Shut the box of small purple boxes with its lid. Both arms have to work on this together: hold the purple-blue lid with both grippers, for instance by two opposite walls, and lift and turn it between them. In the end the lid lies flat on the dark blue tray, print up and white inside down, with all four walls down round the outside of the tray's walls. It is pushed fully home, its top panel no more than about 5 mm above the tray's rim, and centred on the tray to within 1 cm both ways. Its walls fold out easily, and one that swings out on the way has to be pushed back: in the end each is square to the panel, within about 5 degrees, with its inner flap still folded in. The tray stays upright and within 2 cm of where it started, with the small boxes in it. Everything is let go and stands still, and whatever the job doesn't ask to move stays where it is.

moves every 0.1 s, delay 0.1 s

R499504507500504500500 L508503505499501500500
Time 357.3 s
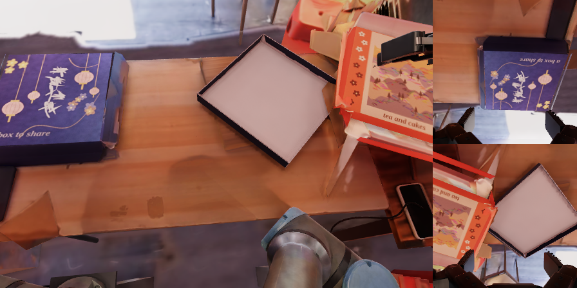C565 R587588330498588547400502493088 L405592318495589546400499491088

R497508514500507501500 L516507510498502501500
R494516529499515502500 L533515521496505501500
R492521538499520503500 L543519528494507502500
R489527548498526503500 L554524535493509502500
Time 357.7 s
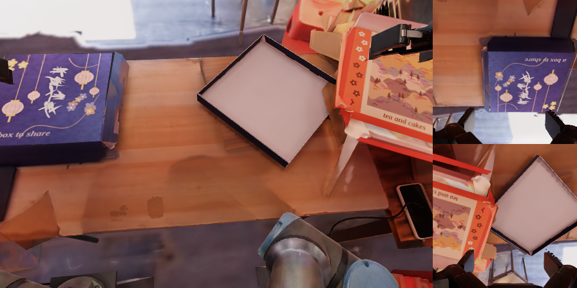C565 R586592336503588547400500505088 L412596323496590543400497495088

R489528550499527503500 L557524536493509502500
R489529552498529503500 L559526537493509502500
R490529551499529503500 L559526537492509502500
R489530551499530503492 L558527537492510503492
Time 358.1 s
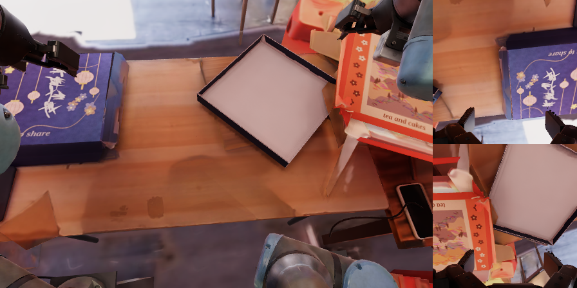C565 R582602354515589542408497539088 L432605335497594534400495507088

R489530551499530503492 L558528537492510503492
R489530551499531503488 L558529537492510503489
R490531551498531504500 L558529536491510502500
R489533550498532504491 L558530536491511502492
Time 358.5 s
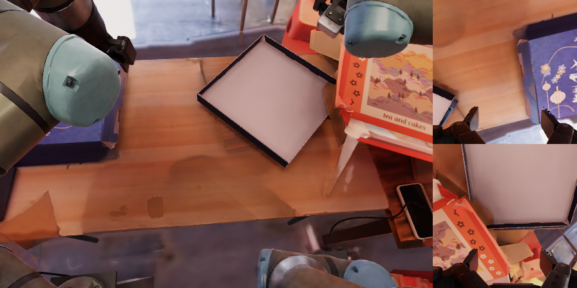C565 R578613373526591533430495571078 L453615349498597525402493520077

R489534550498533504495 L557531536491512502495
R489535548499534503489 L556533535491512503489
R490535547499535503494 L555533534490511503494
R490535545498535504488 L552533532490511503488
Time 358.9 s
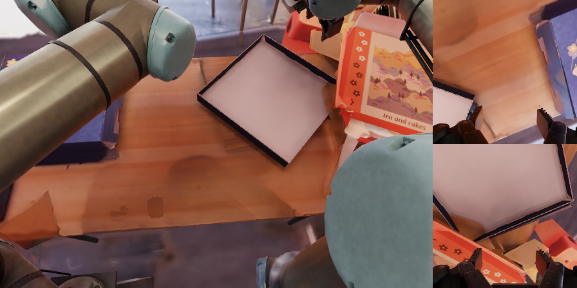C565 R574626391532593518465494594068 L474627362498599514406493534067

R490536543498535504493 L550533531490511503494
R490537540498534504487 L546534528491512503487
R490537538499534503492 L545535527490512503493
R491537534499534504487 L540536524490512503487
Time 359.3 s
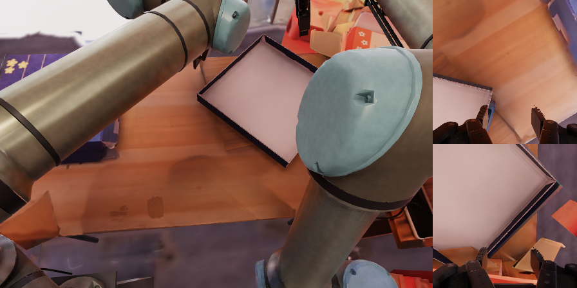C565 R570639406532595502509495599055 L491639373495600502412494548055

R492538532498535504493 L537537523490511503494
R493539526498533504489 L530538518491511503490
R496539522498532503495 L525538516492511502495
R497534512499524503494 L516533509494508502495
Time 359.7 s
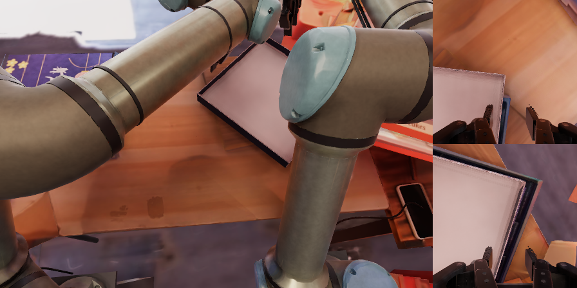C565 R567652417525596487550498587043 L504652381491599491420498560043

R499528508499517502500 L509528505495505501500
R500516502500508501500 L504516501497502501500
R501508502500503500500 L502507501
hold
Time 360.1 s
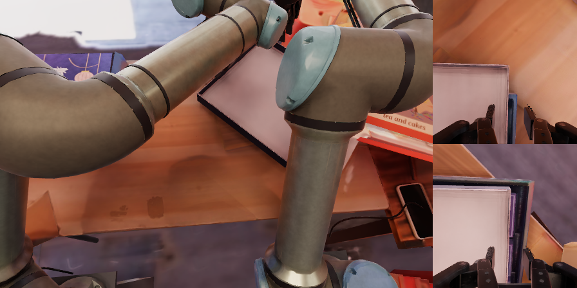C565 R567661420520596482566500575039 L507660382489598486424500565040

hold
hold
hold
R502506500 L500507500
R502513499 L501514500
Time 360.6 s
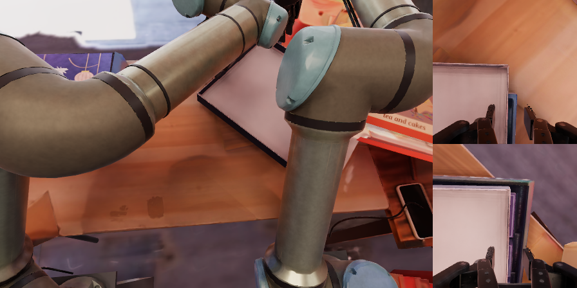C565 R567661420520596482566500575039 L507661383488598486424500565040

R502524498500501500489 L501524500500501500488
R501530499500501500489 L501529499500501500488
R501530499500501500484 L501529499500501500484
R500526500499500500493 L501526499500500500494
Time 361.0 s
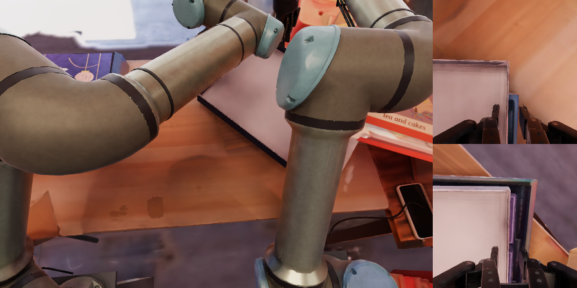C565 R568669420520596482566500575029 L507669383488598486425500566028

R500519499499500500494 L501519500500500500494
R500515500 L500514499
R500508500500500500478 L500507499500500500478
R500505500500500500478 L500504499500500500478
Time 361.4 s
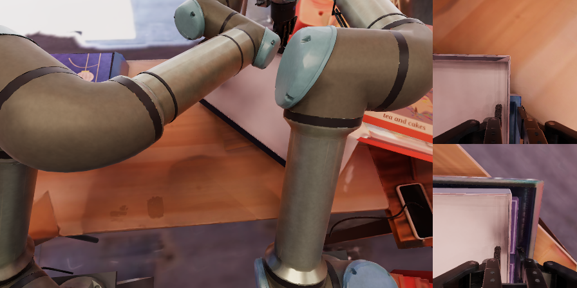C565 R568675420520596482566500575022 L508675383489598486425500566021

R500502499500500500478 L501502499500500500480
R500502499500500500494 L501501499500500500495
L500501499500500500495
L500501499500500500495
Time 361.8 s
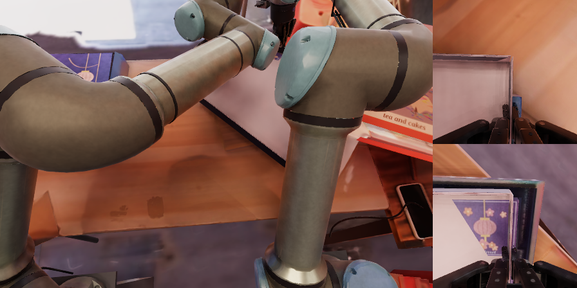C565 R568676420520596482566500575005 L508676383489598486425500566005

hold
hold
R495498498 L495497498
R490495497 L490495497
R476495493 L477495493
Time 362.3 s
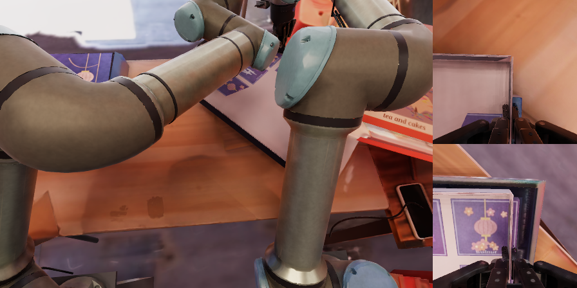C565 R567676419520596482566500575005 L507676382489598486425500566005

R466496491 L467496492
R458496489 L458496489
R457495488 L457496489501500498495
R461479489 L461490490502500493495
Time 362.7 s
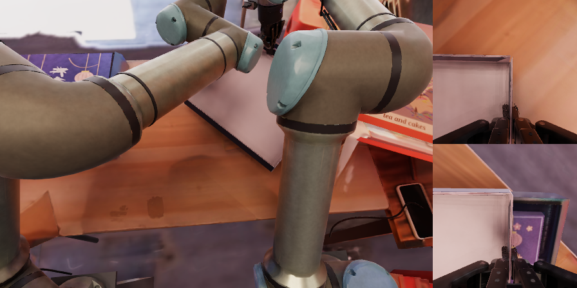C565 R555675416520596481566500575005 L495675379488598486425501566005

R467464491 L466485492502500487495
R476444493500499500496 L478478493504500481495
R482435493501498500496 L486477492504500477495
R484429490501496500496 L493476490506500475495
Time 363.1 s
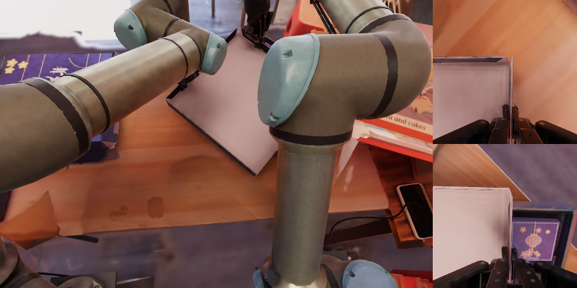C565 R545661412520596481566501575005 L484670375505599489426511566005

R482430488501495500496 L494477488506500474495
R479431484500493500496 L495477483507499475495
R476431482501492500496 L496476480507498475495
R474433479501490500496 L498476477508497477495
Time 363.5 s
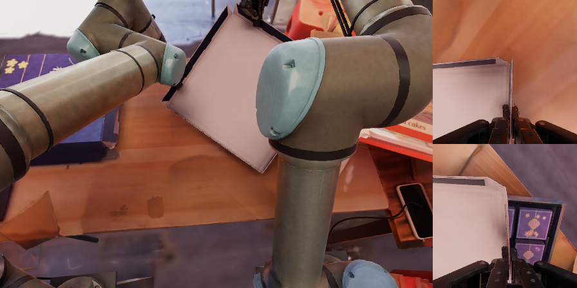C565 R539636408522596483561500579005 L482662370536593497432529567005

R472434477502489499495 L498476475509497477495
R470437473501487499495 L500477473511496478495
R468438471502486499495 L500478472512495478495
R467442467502484500495 L503481472514494479495
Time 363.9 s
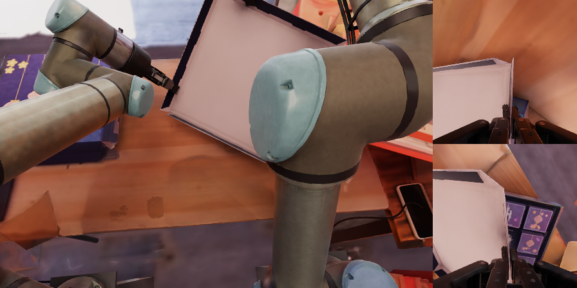C565 R529613399525596487549499587005 L481655361561579509439539569005

R467444465502482500495 L503482472515494480495
R468449462502480500495 L504485474517494482495
R468452461503479499495 L505486476519493484495
R472457460504477499495 L507489481521493486495
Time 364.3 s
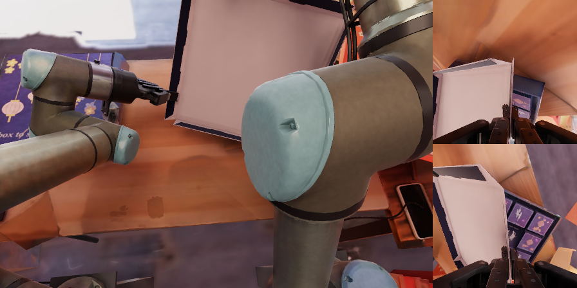C565 R517593386527596496528497596005 L482649351576558528443540572005

R476461460504476500495 L509491485521492488495
R483467461504475500495 L510492491522492491495
R488471461504475500495 L510494494523492494495
R497477463505475500495 L511495499525492498495
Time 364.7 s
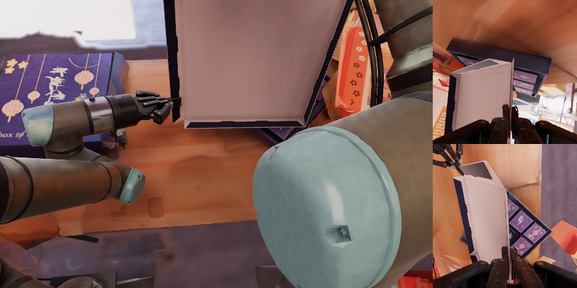C565 R510580371527596508498492600005 L485646346579536549441528576005

R503482464505475501495 L511496502525492500495
R512489468506476502495 L511498505523493504495
R516493471505477502495 L509499507522494506495
R516498480504483502495 L506500507516496506495
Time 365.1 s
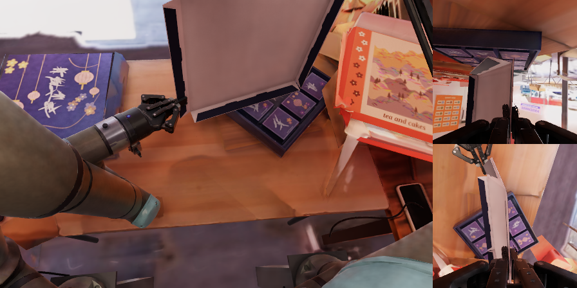C565 R512574359521595522468485594005 L489645347573520565433504574005

R513499487503488502496 L504500505512498505495
R507500495503495501495 L502500503505499503495
R503499498502497501495 L501500501503500502495
hold
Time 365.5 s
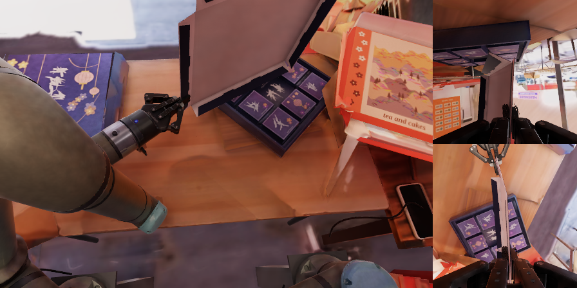C565 R516574354516595528455482588005 L491645348571515569431490572005

hold
hold
hold
hold
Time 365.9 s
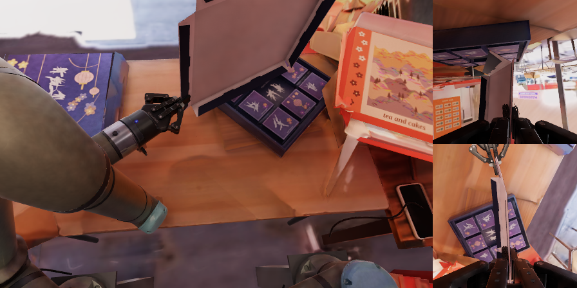C565 R516574354515595528455481587005 L491645348571515569432490572005

hold
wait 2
R505499497501498500495 L501500502502499502495
R509499494502495501495 L502499503505498504495
R521505490504489502495 L503500508510498508495
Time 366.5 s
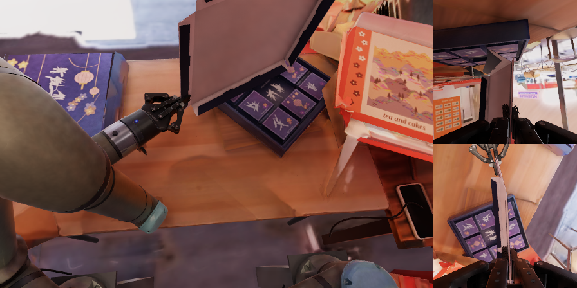C565 R516574354515594529454480586005 L491644349570514570431487572005

R528510489505486503495 L504502512514498512495
R536519493506484504495 L504505520515499516495
R538524498506485505496 L503506524515500519495
R539531505507487506496 L501507530513502521495
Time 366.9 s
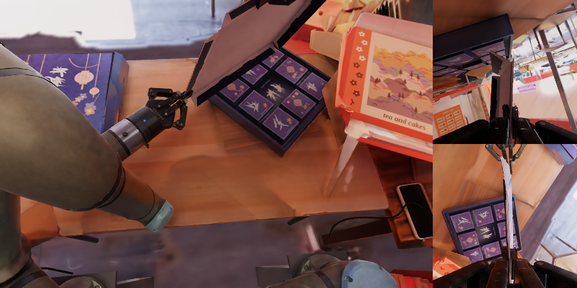C565 R527578351505593537441473576005 L492645354567513573434465566005

R538534509507489506496 L500507533513503521495
R535538514508492507496 L498507536511504522495
R533541515507494507496 L497507538510505522495
R528546515507497508496 L496508539508506522495
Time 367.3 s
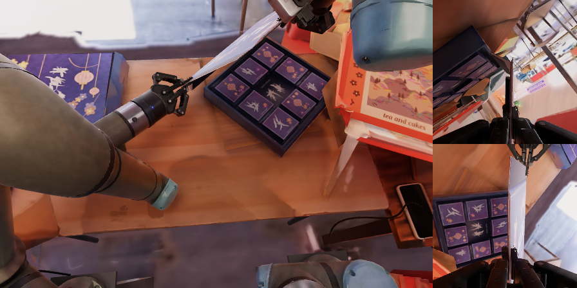C565 R540591354492589546434461564005 L493647365566519573450439561005

R525548516507498508496 L495508540508507522495
R522554515508499509496 L494511538507507522495
R520558514508499509496 L495513536507508523495
R517564510508500509496 L495517531507507522495
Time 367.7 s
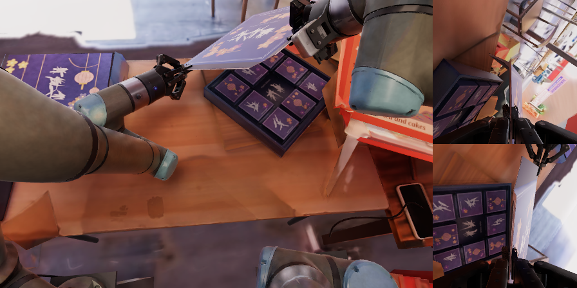C565 R549608360481582554438448558005 L491651379565531569475423558005

R515566508508500509496 L496519527507506522495
R512567503507500509495 L496522518506504520495
R509565499507500509495 L497521512506504519495
R506562496506500508495 L497522506505503516495
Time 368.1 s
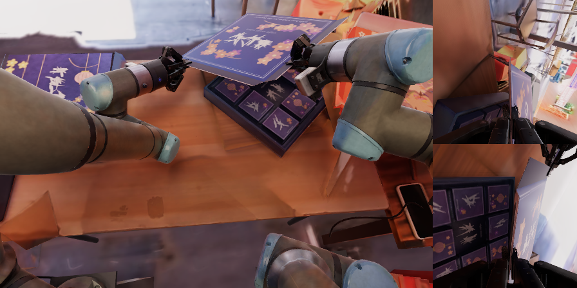C565 R554631363473573562444435552005 L490659388560543568501415553005

R505560495506500508495 L498521504505502515495
R504556495506500507495 L499522502504501513495
R503555495505500507495 L500522501504501513495
R502551496505500506495 L500522500504501512495
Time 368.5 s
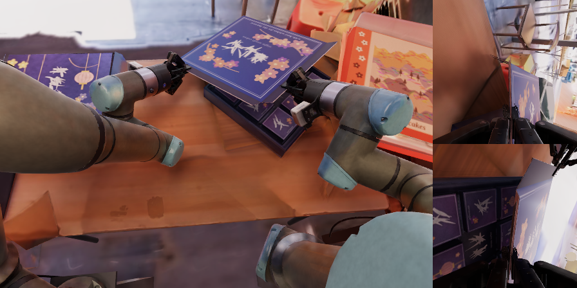C565 R556651361466565568451426546005 L489667390553549569518414547005

R501549497504500506495 L500521500504501511495
R500542497504500505495 L500518499503501509495
R500538497503500505495 L501515499503501508495
R499527497502500504495 L500510499502500505495
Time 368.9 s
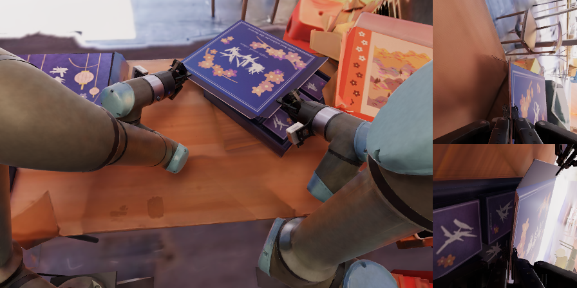C565 R557667361463558572456420541005 L489674390547553571530415543005

R498519497501500503495 L500507499502500503495
R498509497 L500503499
R499505498
R499502498
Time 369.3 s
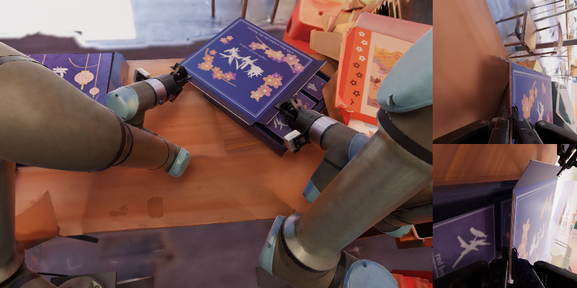C565 R557673360461555574458418539005 L488677390545553572534416542005

R498502499
R498502499
R499502499
R499501499
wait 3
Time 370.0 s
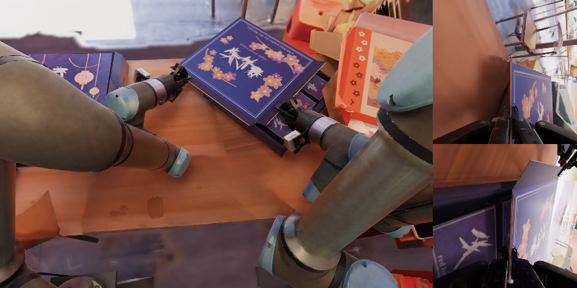C565 R557674360461556573458418540005 L488677390545553572534416542005

R499499500500499500514
R499498500500499500508
R501494497500500500511 L501500500499500501495
R505492495
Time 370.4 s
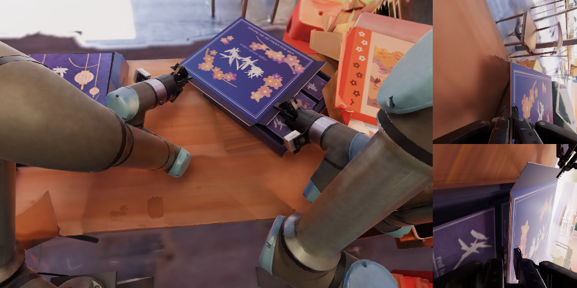C565 R556673360460556573458418539014 L489677389545553572534416542005

R509486489499501498500 L499500500501500503495
R511482486498500497500 L499499501503500503495
R508471488495500491500 L500500500502500503495
R504464493492501487500
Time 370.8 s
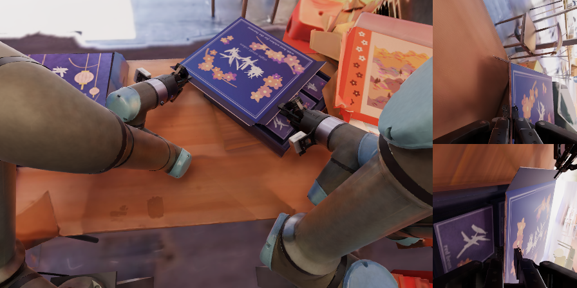C565 R559668356462558572456420541015 L489676389543553573536416540005

R487464517489502481495 L500502499
R474473537487502479495
R460489555486502477487
R458500557486502477492
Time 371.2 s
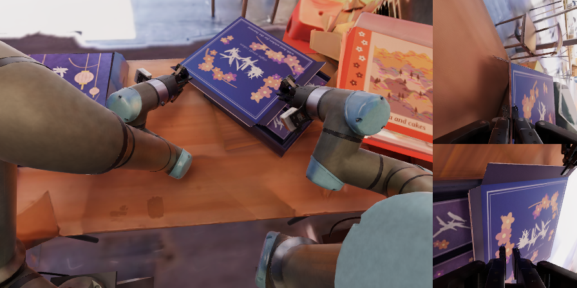C565 R554657363479575563441439552010 L489677389543554573537416540005

R455509560486502477490
R456509560486502478500
R455510560487502479500
R455510559488502481500
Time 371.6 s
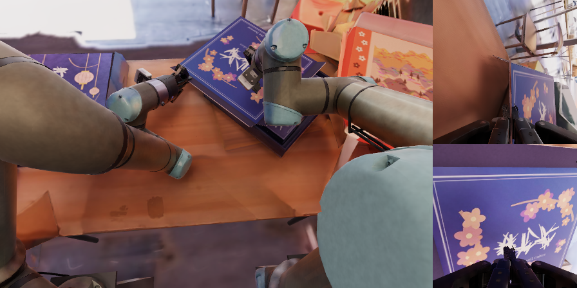C565 R538659385503587549429468562000 L489677389543554572537416541005

R454511559489501482500
R455511559489501483500
R455511559490501484500
R455511559491502485500
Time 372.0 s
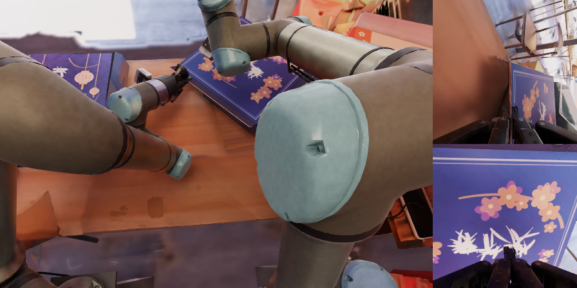C565 R521663406524590535425494566000 L489677389543554572537416541005

R455513558492502487500
R456515556493501488500
R461518549495501492500
R467520542496500494500
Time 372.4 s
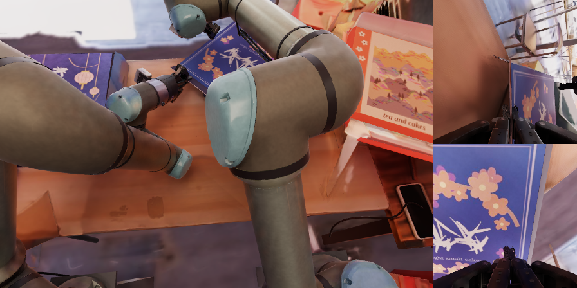C565 R505668427539588526427513567000 L489677389543554572537416541005

R478525529498500497500
R484528521
R494530508
R498528503
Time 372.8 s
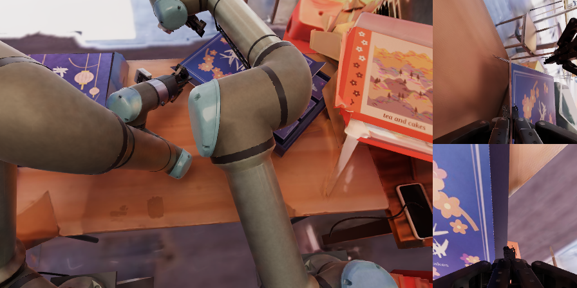C565 R497677437542587524428517567000 L489677389543554572537416541005

R507523494
R511519491
R516509487 L503500498
R517501488 L506500495
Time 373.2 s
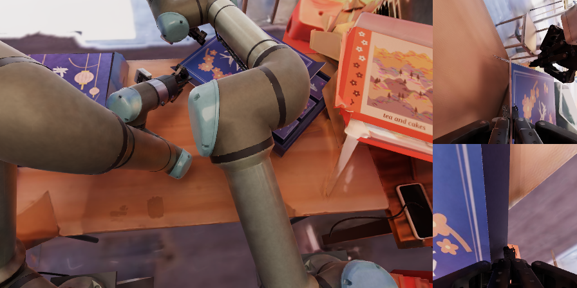C565 R499685435543587523428517567000 L489677389543554572537416541005

R521499483498501499500 L514500487
R524500480496501499500 L519499482
R527500476492502500500 L526499476
R529500475489502500500 L528499475
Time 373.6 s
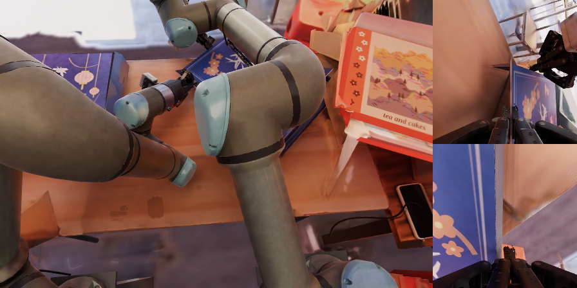C565 R506686428543588520428520567000 L494677384543554572537417541005

R530500473487503500500 L529500473
R529500473488502500500 L528500472
R525500473490502500500 L524500473
R521500475492502500500 L520501475
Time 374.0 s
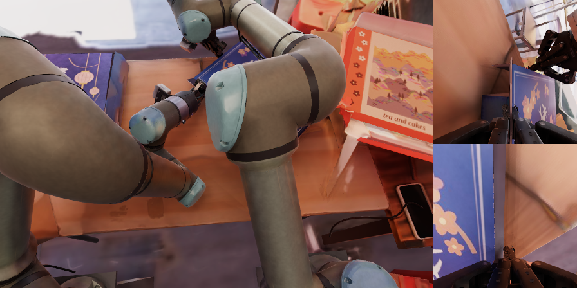C565 R516686418543590505430530565000 L504677375543554573537416540005

R517500480495502500500 L516501480
R516500483497501500500 L514501483
R512499489 L510500488
R510499493 L507500492
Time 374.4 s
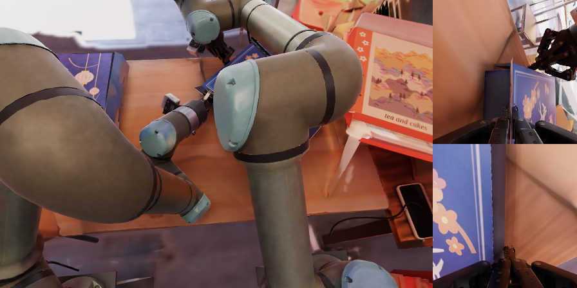C565 R521686411543590499431534564000 L510677367543554572537416540005

R506499498 L503500497
R504499499 L502501498
R503499500
R503499500
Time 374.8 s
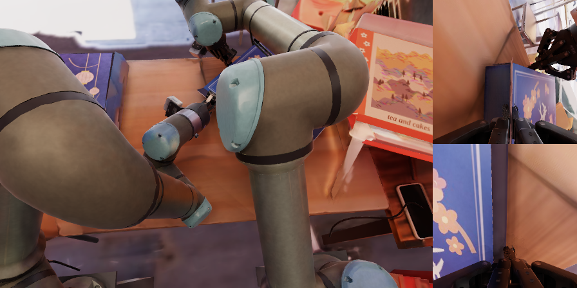C565 R523686410543590499431534564000 L512677366543554572537416540005

R502499501
R502499501
R502499501
R502500501
R502500501
R502500501
R502500501
R502500500
hold
R497495505 L498500502
R491489510 L496500504
R492475508501500501500 L496500504
R495465500503500503500 L497500502
R515462477505500505500 L499500500500500500514
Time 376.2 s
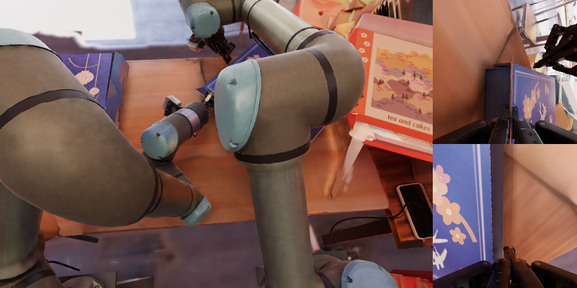C565 R521681412543590499431533564000 L511677367543554572537416540005

R531466461507500506500
R545478445508500506500 L499500500501500500515
R546484444508500506500
R547490442508500506500 L496501497498500503506
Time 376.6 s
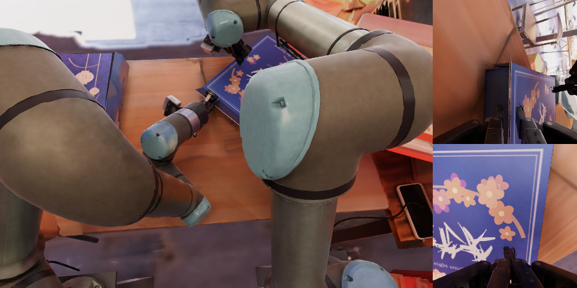C565 R532670398537593507429523567000 L510677367543554573537416540019

R545491443508499506500 L494501493494500506505
R545492443508499506500 L492499491492500507507
R544493443507500506500 L492498491492500507500
R545494443507500506500 L493499492492500507500
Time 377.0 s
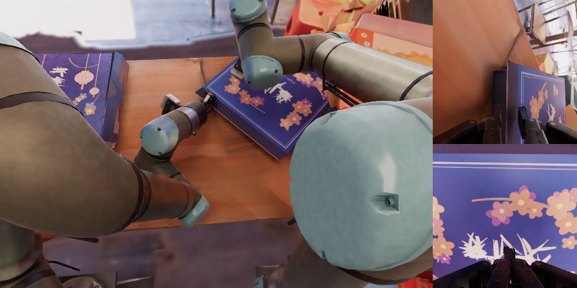C565 R549667377530594516427511568000 L508678364539562569543422546026

R544495443508500507500 L494499493491500509500
R544496443508499507500 L496504496491500508500
R544497443508500506500 L499506498492500507500
R543499445508500506500 L500510500493500506492
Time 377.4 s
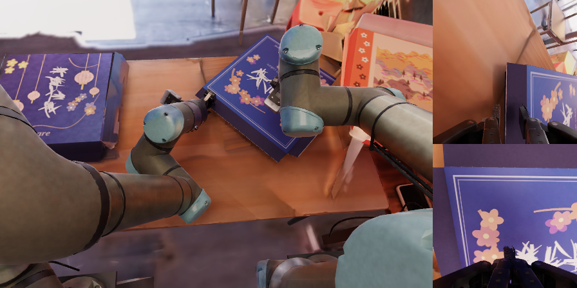C565 R565665355522594525427499568000 L506679362532573561550433554027

R541502447508500506500 L501509501494500506492
R533511458506500505500 L503509503494500505485
R527519466504500503500 L504509505494500505493
R516528481 L505508506495500504487
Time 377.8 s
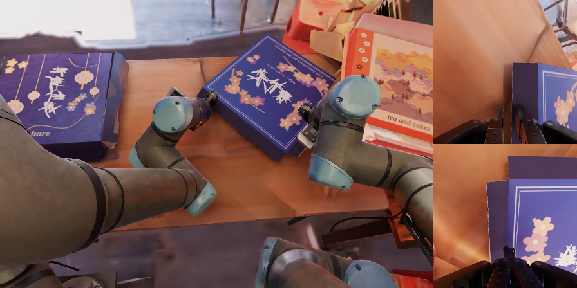C565 R579667338516593533428488568000 L506683362526580554555442559015

R510530489 L505509506496500504494
R502530498 L507506507498500502490
R500528499 L508505509
R495523504 L508502509499500501495
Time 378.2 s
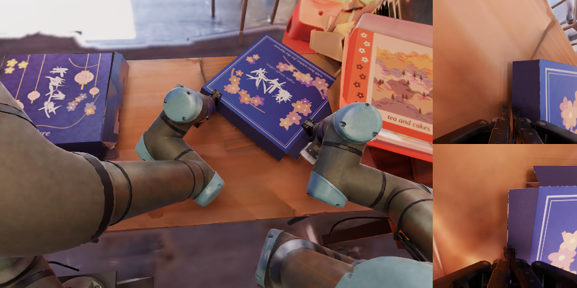C565 R583678334515593534428487568000 L509685364523583551557447562003

R491520507 L508502509
R488513511 L507500508
R487508512 L506501507
R489503511 L504500504
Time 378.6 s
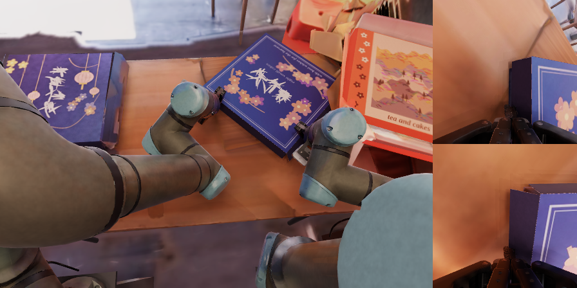C565 R580685336515593534428487568000 L511686367522584550558448563000

R492501508 L503500503
R496500505 L502500502
R498500503
hold
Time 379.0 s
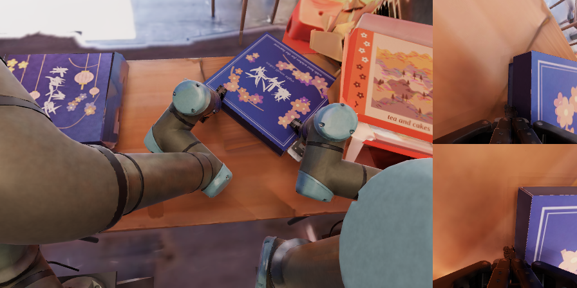C565 R578685338515593534428487568000 L512686368522584550558448563000

hold
hold
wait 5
R499500500503499504500
R499501500505499509500
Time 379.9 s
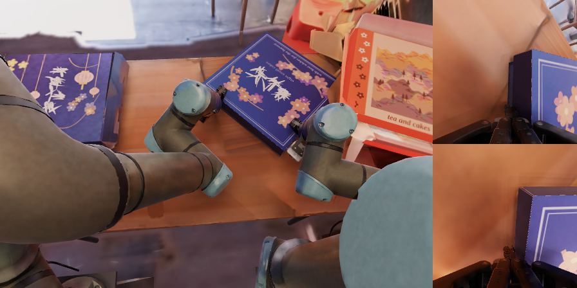C565 R577685339514593535428486568000 L512686369522584550558448563000

R499502500507499512500
R499502500507500513500
R499502500505500510500
R500502500503500507500
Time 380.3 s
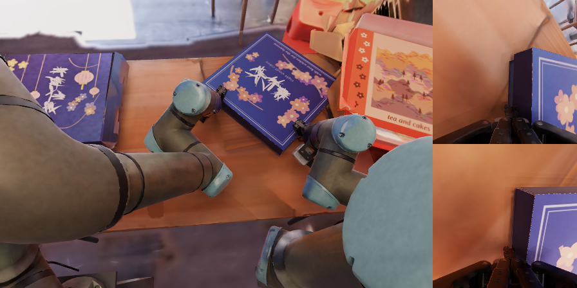C565 R576686339501591542430470565000 L512686369522584550558448563000

hold
hold
hold
hold
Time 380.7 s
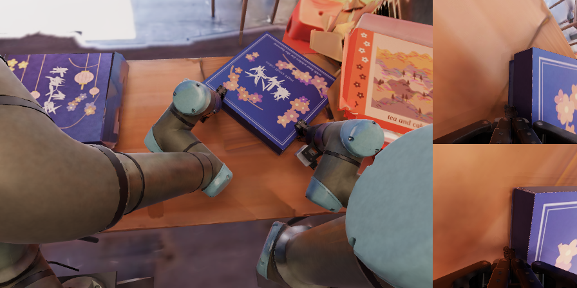C565 R576686339497590544431466564000 L512686369522584550558448563000

R500503499503500504500
R499506500507500507500
R499506501507500507500
R499504501504500504500
R503496497501499501500 L495495495
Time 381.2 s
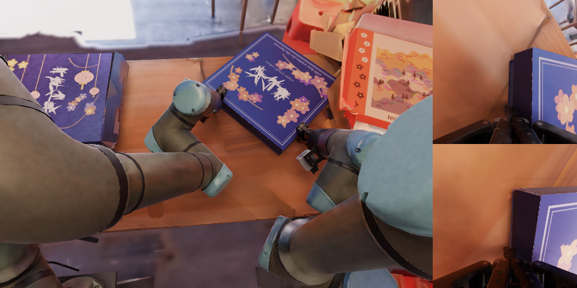C565 R576687339491586550434458562000 L512686369522584550558448563000

R506491494501498500500 L491490490500499499500
R508473492500496498500 L483473486500495497500
R507460492500496497500 L480461486500492496500
R504444493501496496530 L474450489499488495530
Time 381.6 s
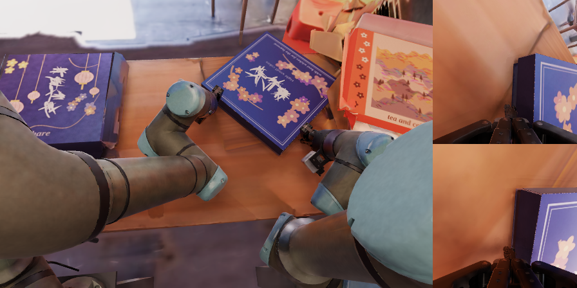C565 R578682337490586550432458560000 L508681365522584550555447565000

R501442493501496497530 L470449492498487494530
R496441494501496497540 L462451496498484492540
R494443494500496498540 L457455497498483492540
R492450494500497498540 L453464497499483492540
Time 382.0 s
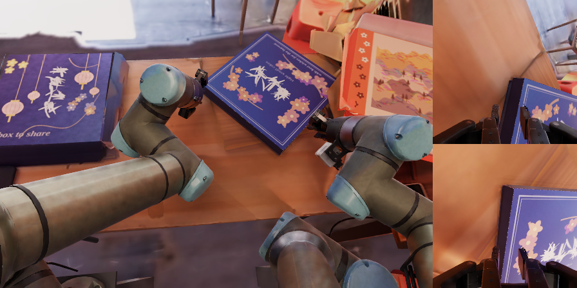C565 R578662335491586550427460556034 L497663363520583552538444574036

R492456494500497498540 L452470497499484493540
R492470495500498498535 L460481498499488494531
R494479497500499499522 L471487499499491496518
R497491499500500500509 L486495499499496498505
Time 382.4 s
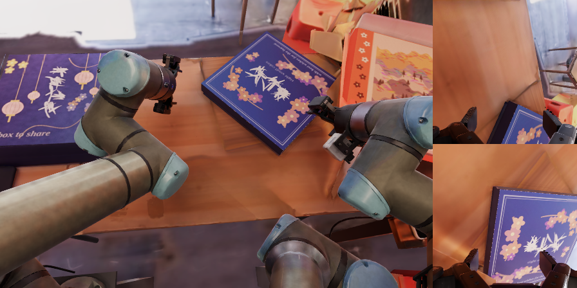C565 R575647333491587549425462553083 L481653362517582555520443580085

R499495500 L494498498
hold
hold
hold
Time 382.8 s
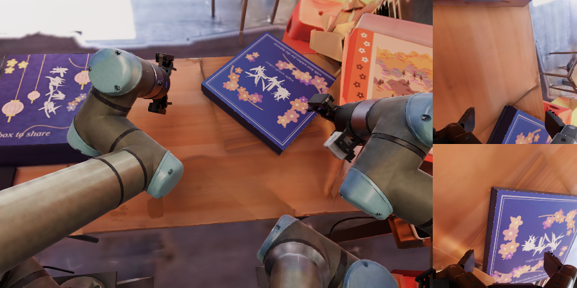C565 R575646332491587549425462553088 L479652362516582554517443581087

hold
hold
hold
hold
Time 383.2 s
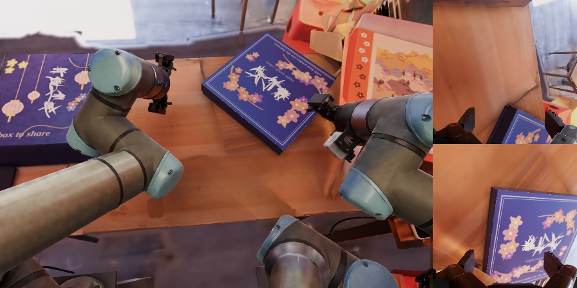C565 R574646332491587549425462553088 L479652362516582555517443581087

hold
hold
hold
hold
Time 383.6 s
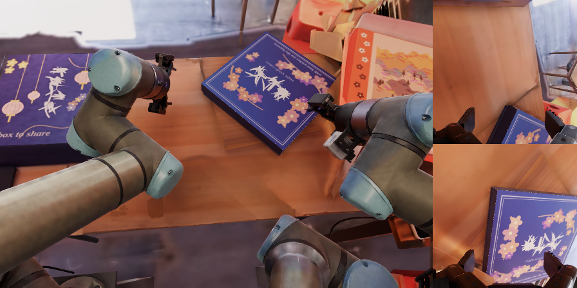C565 R574646332491587549425462553088 L479652362516582554517443581087

hold
hold
hold
hold
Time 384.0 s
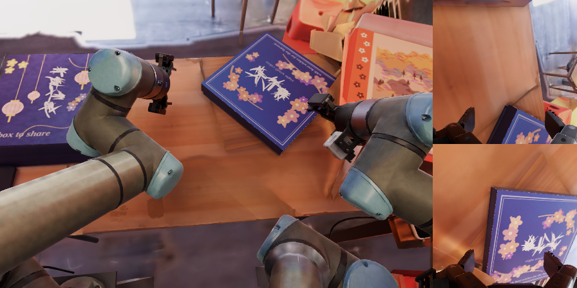C565 R574646332491587549425462553088 L479652362516582554517443581087

done
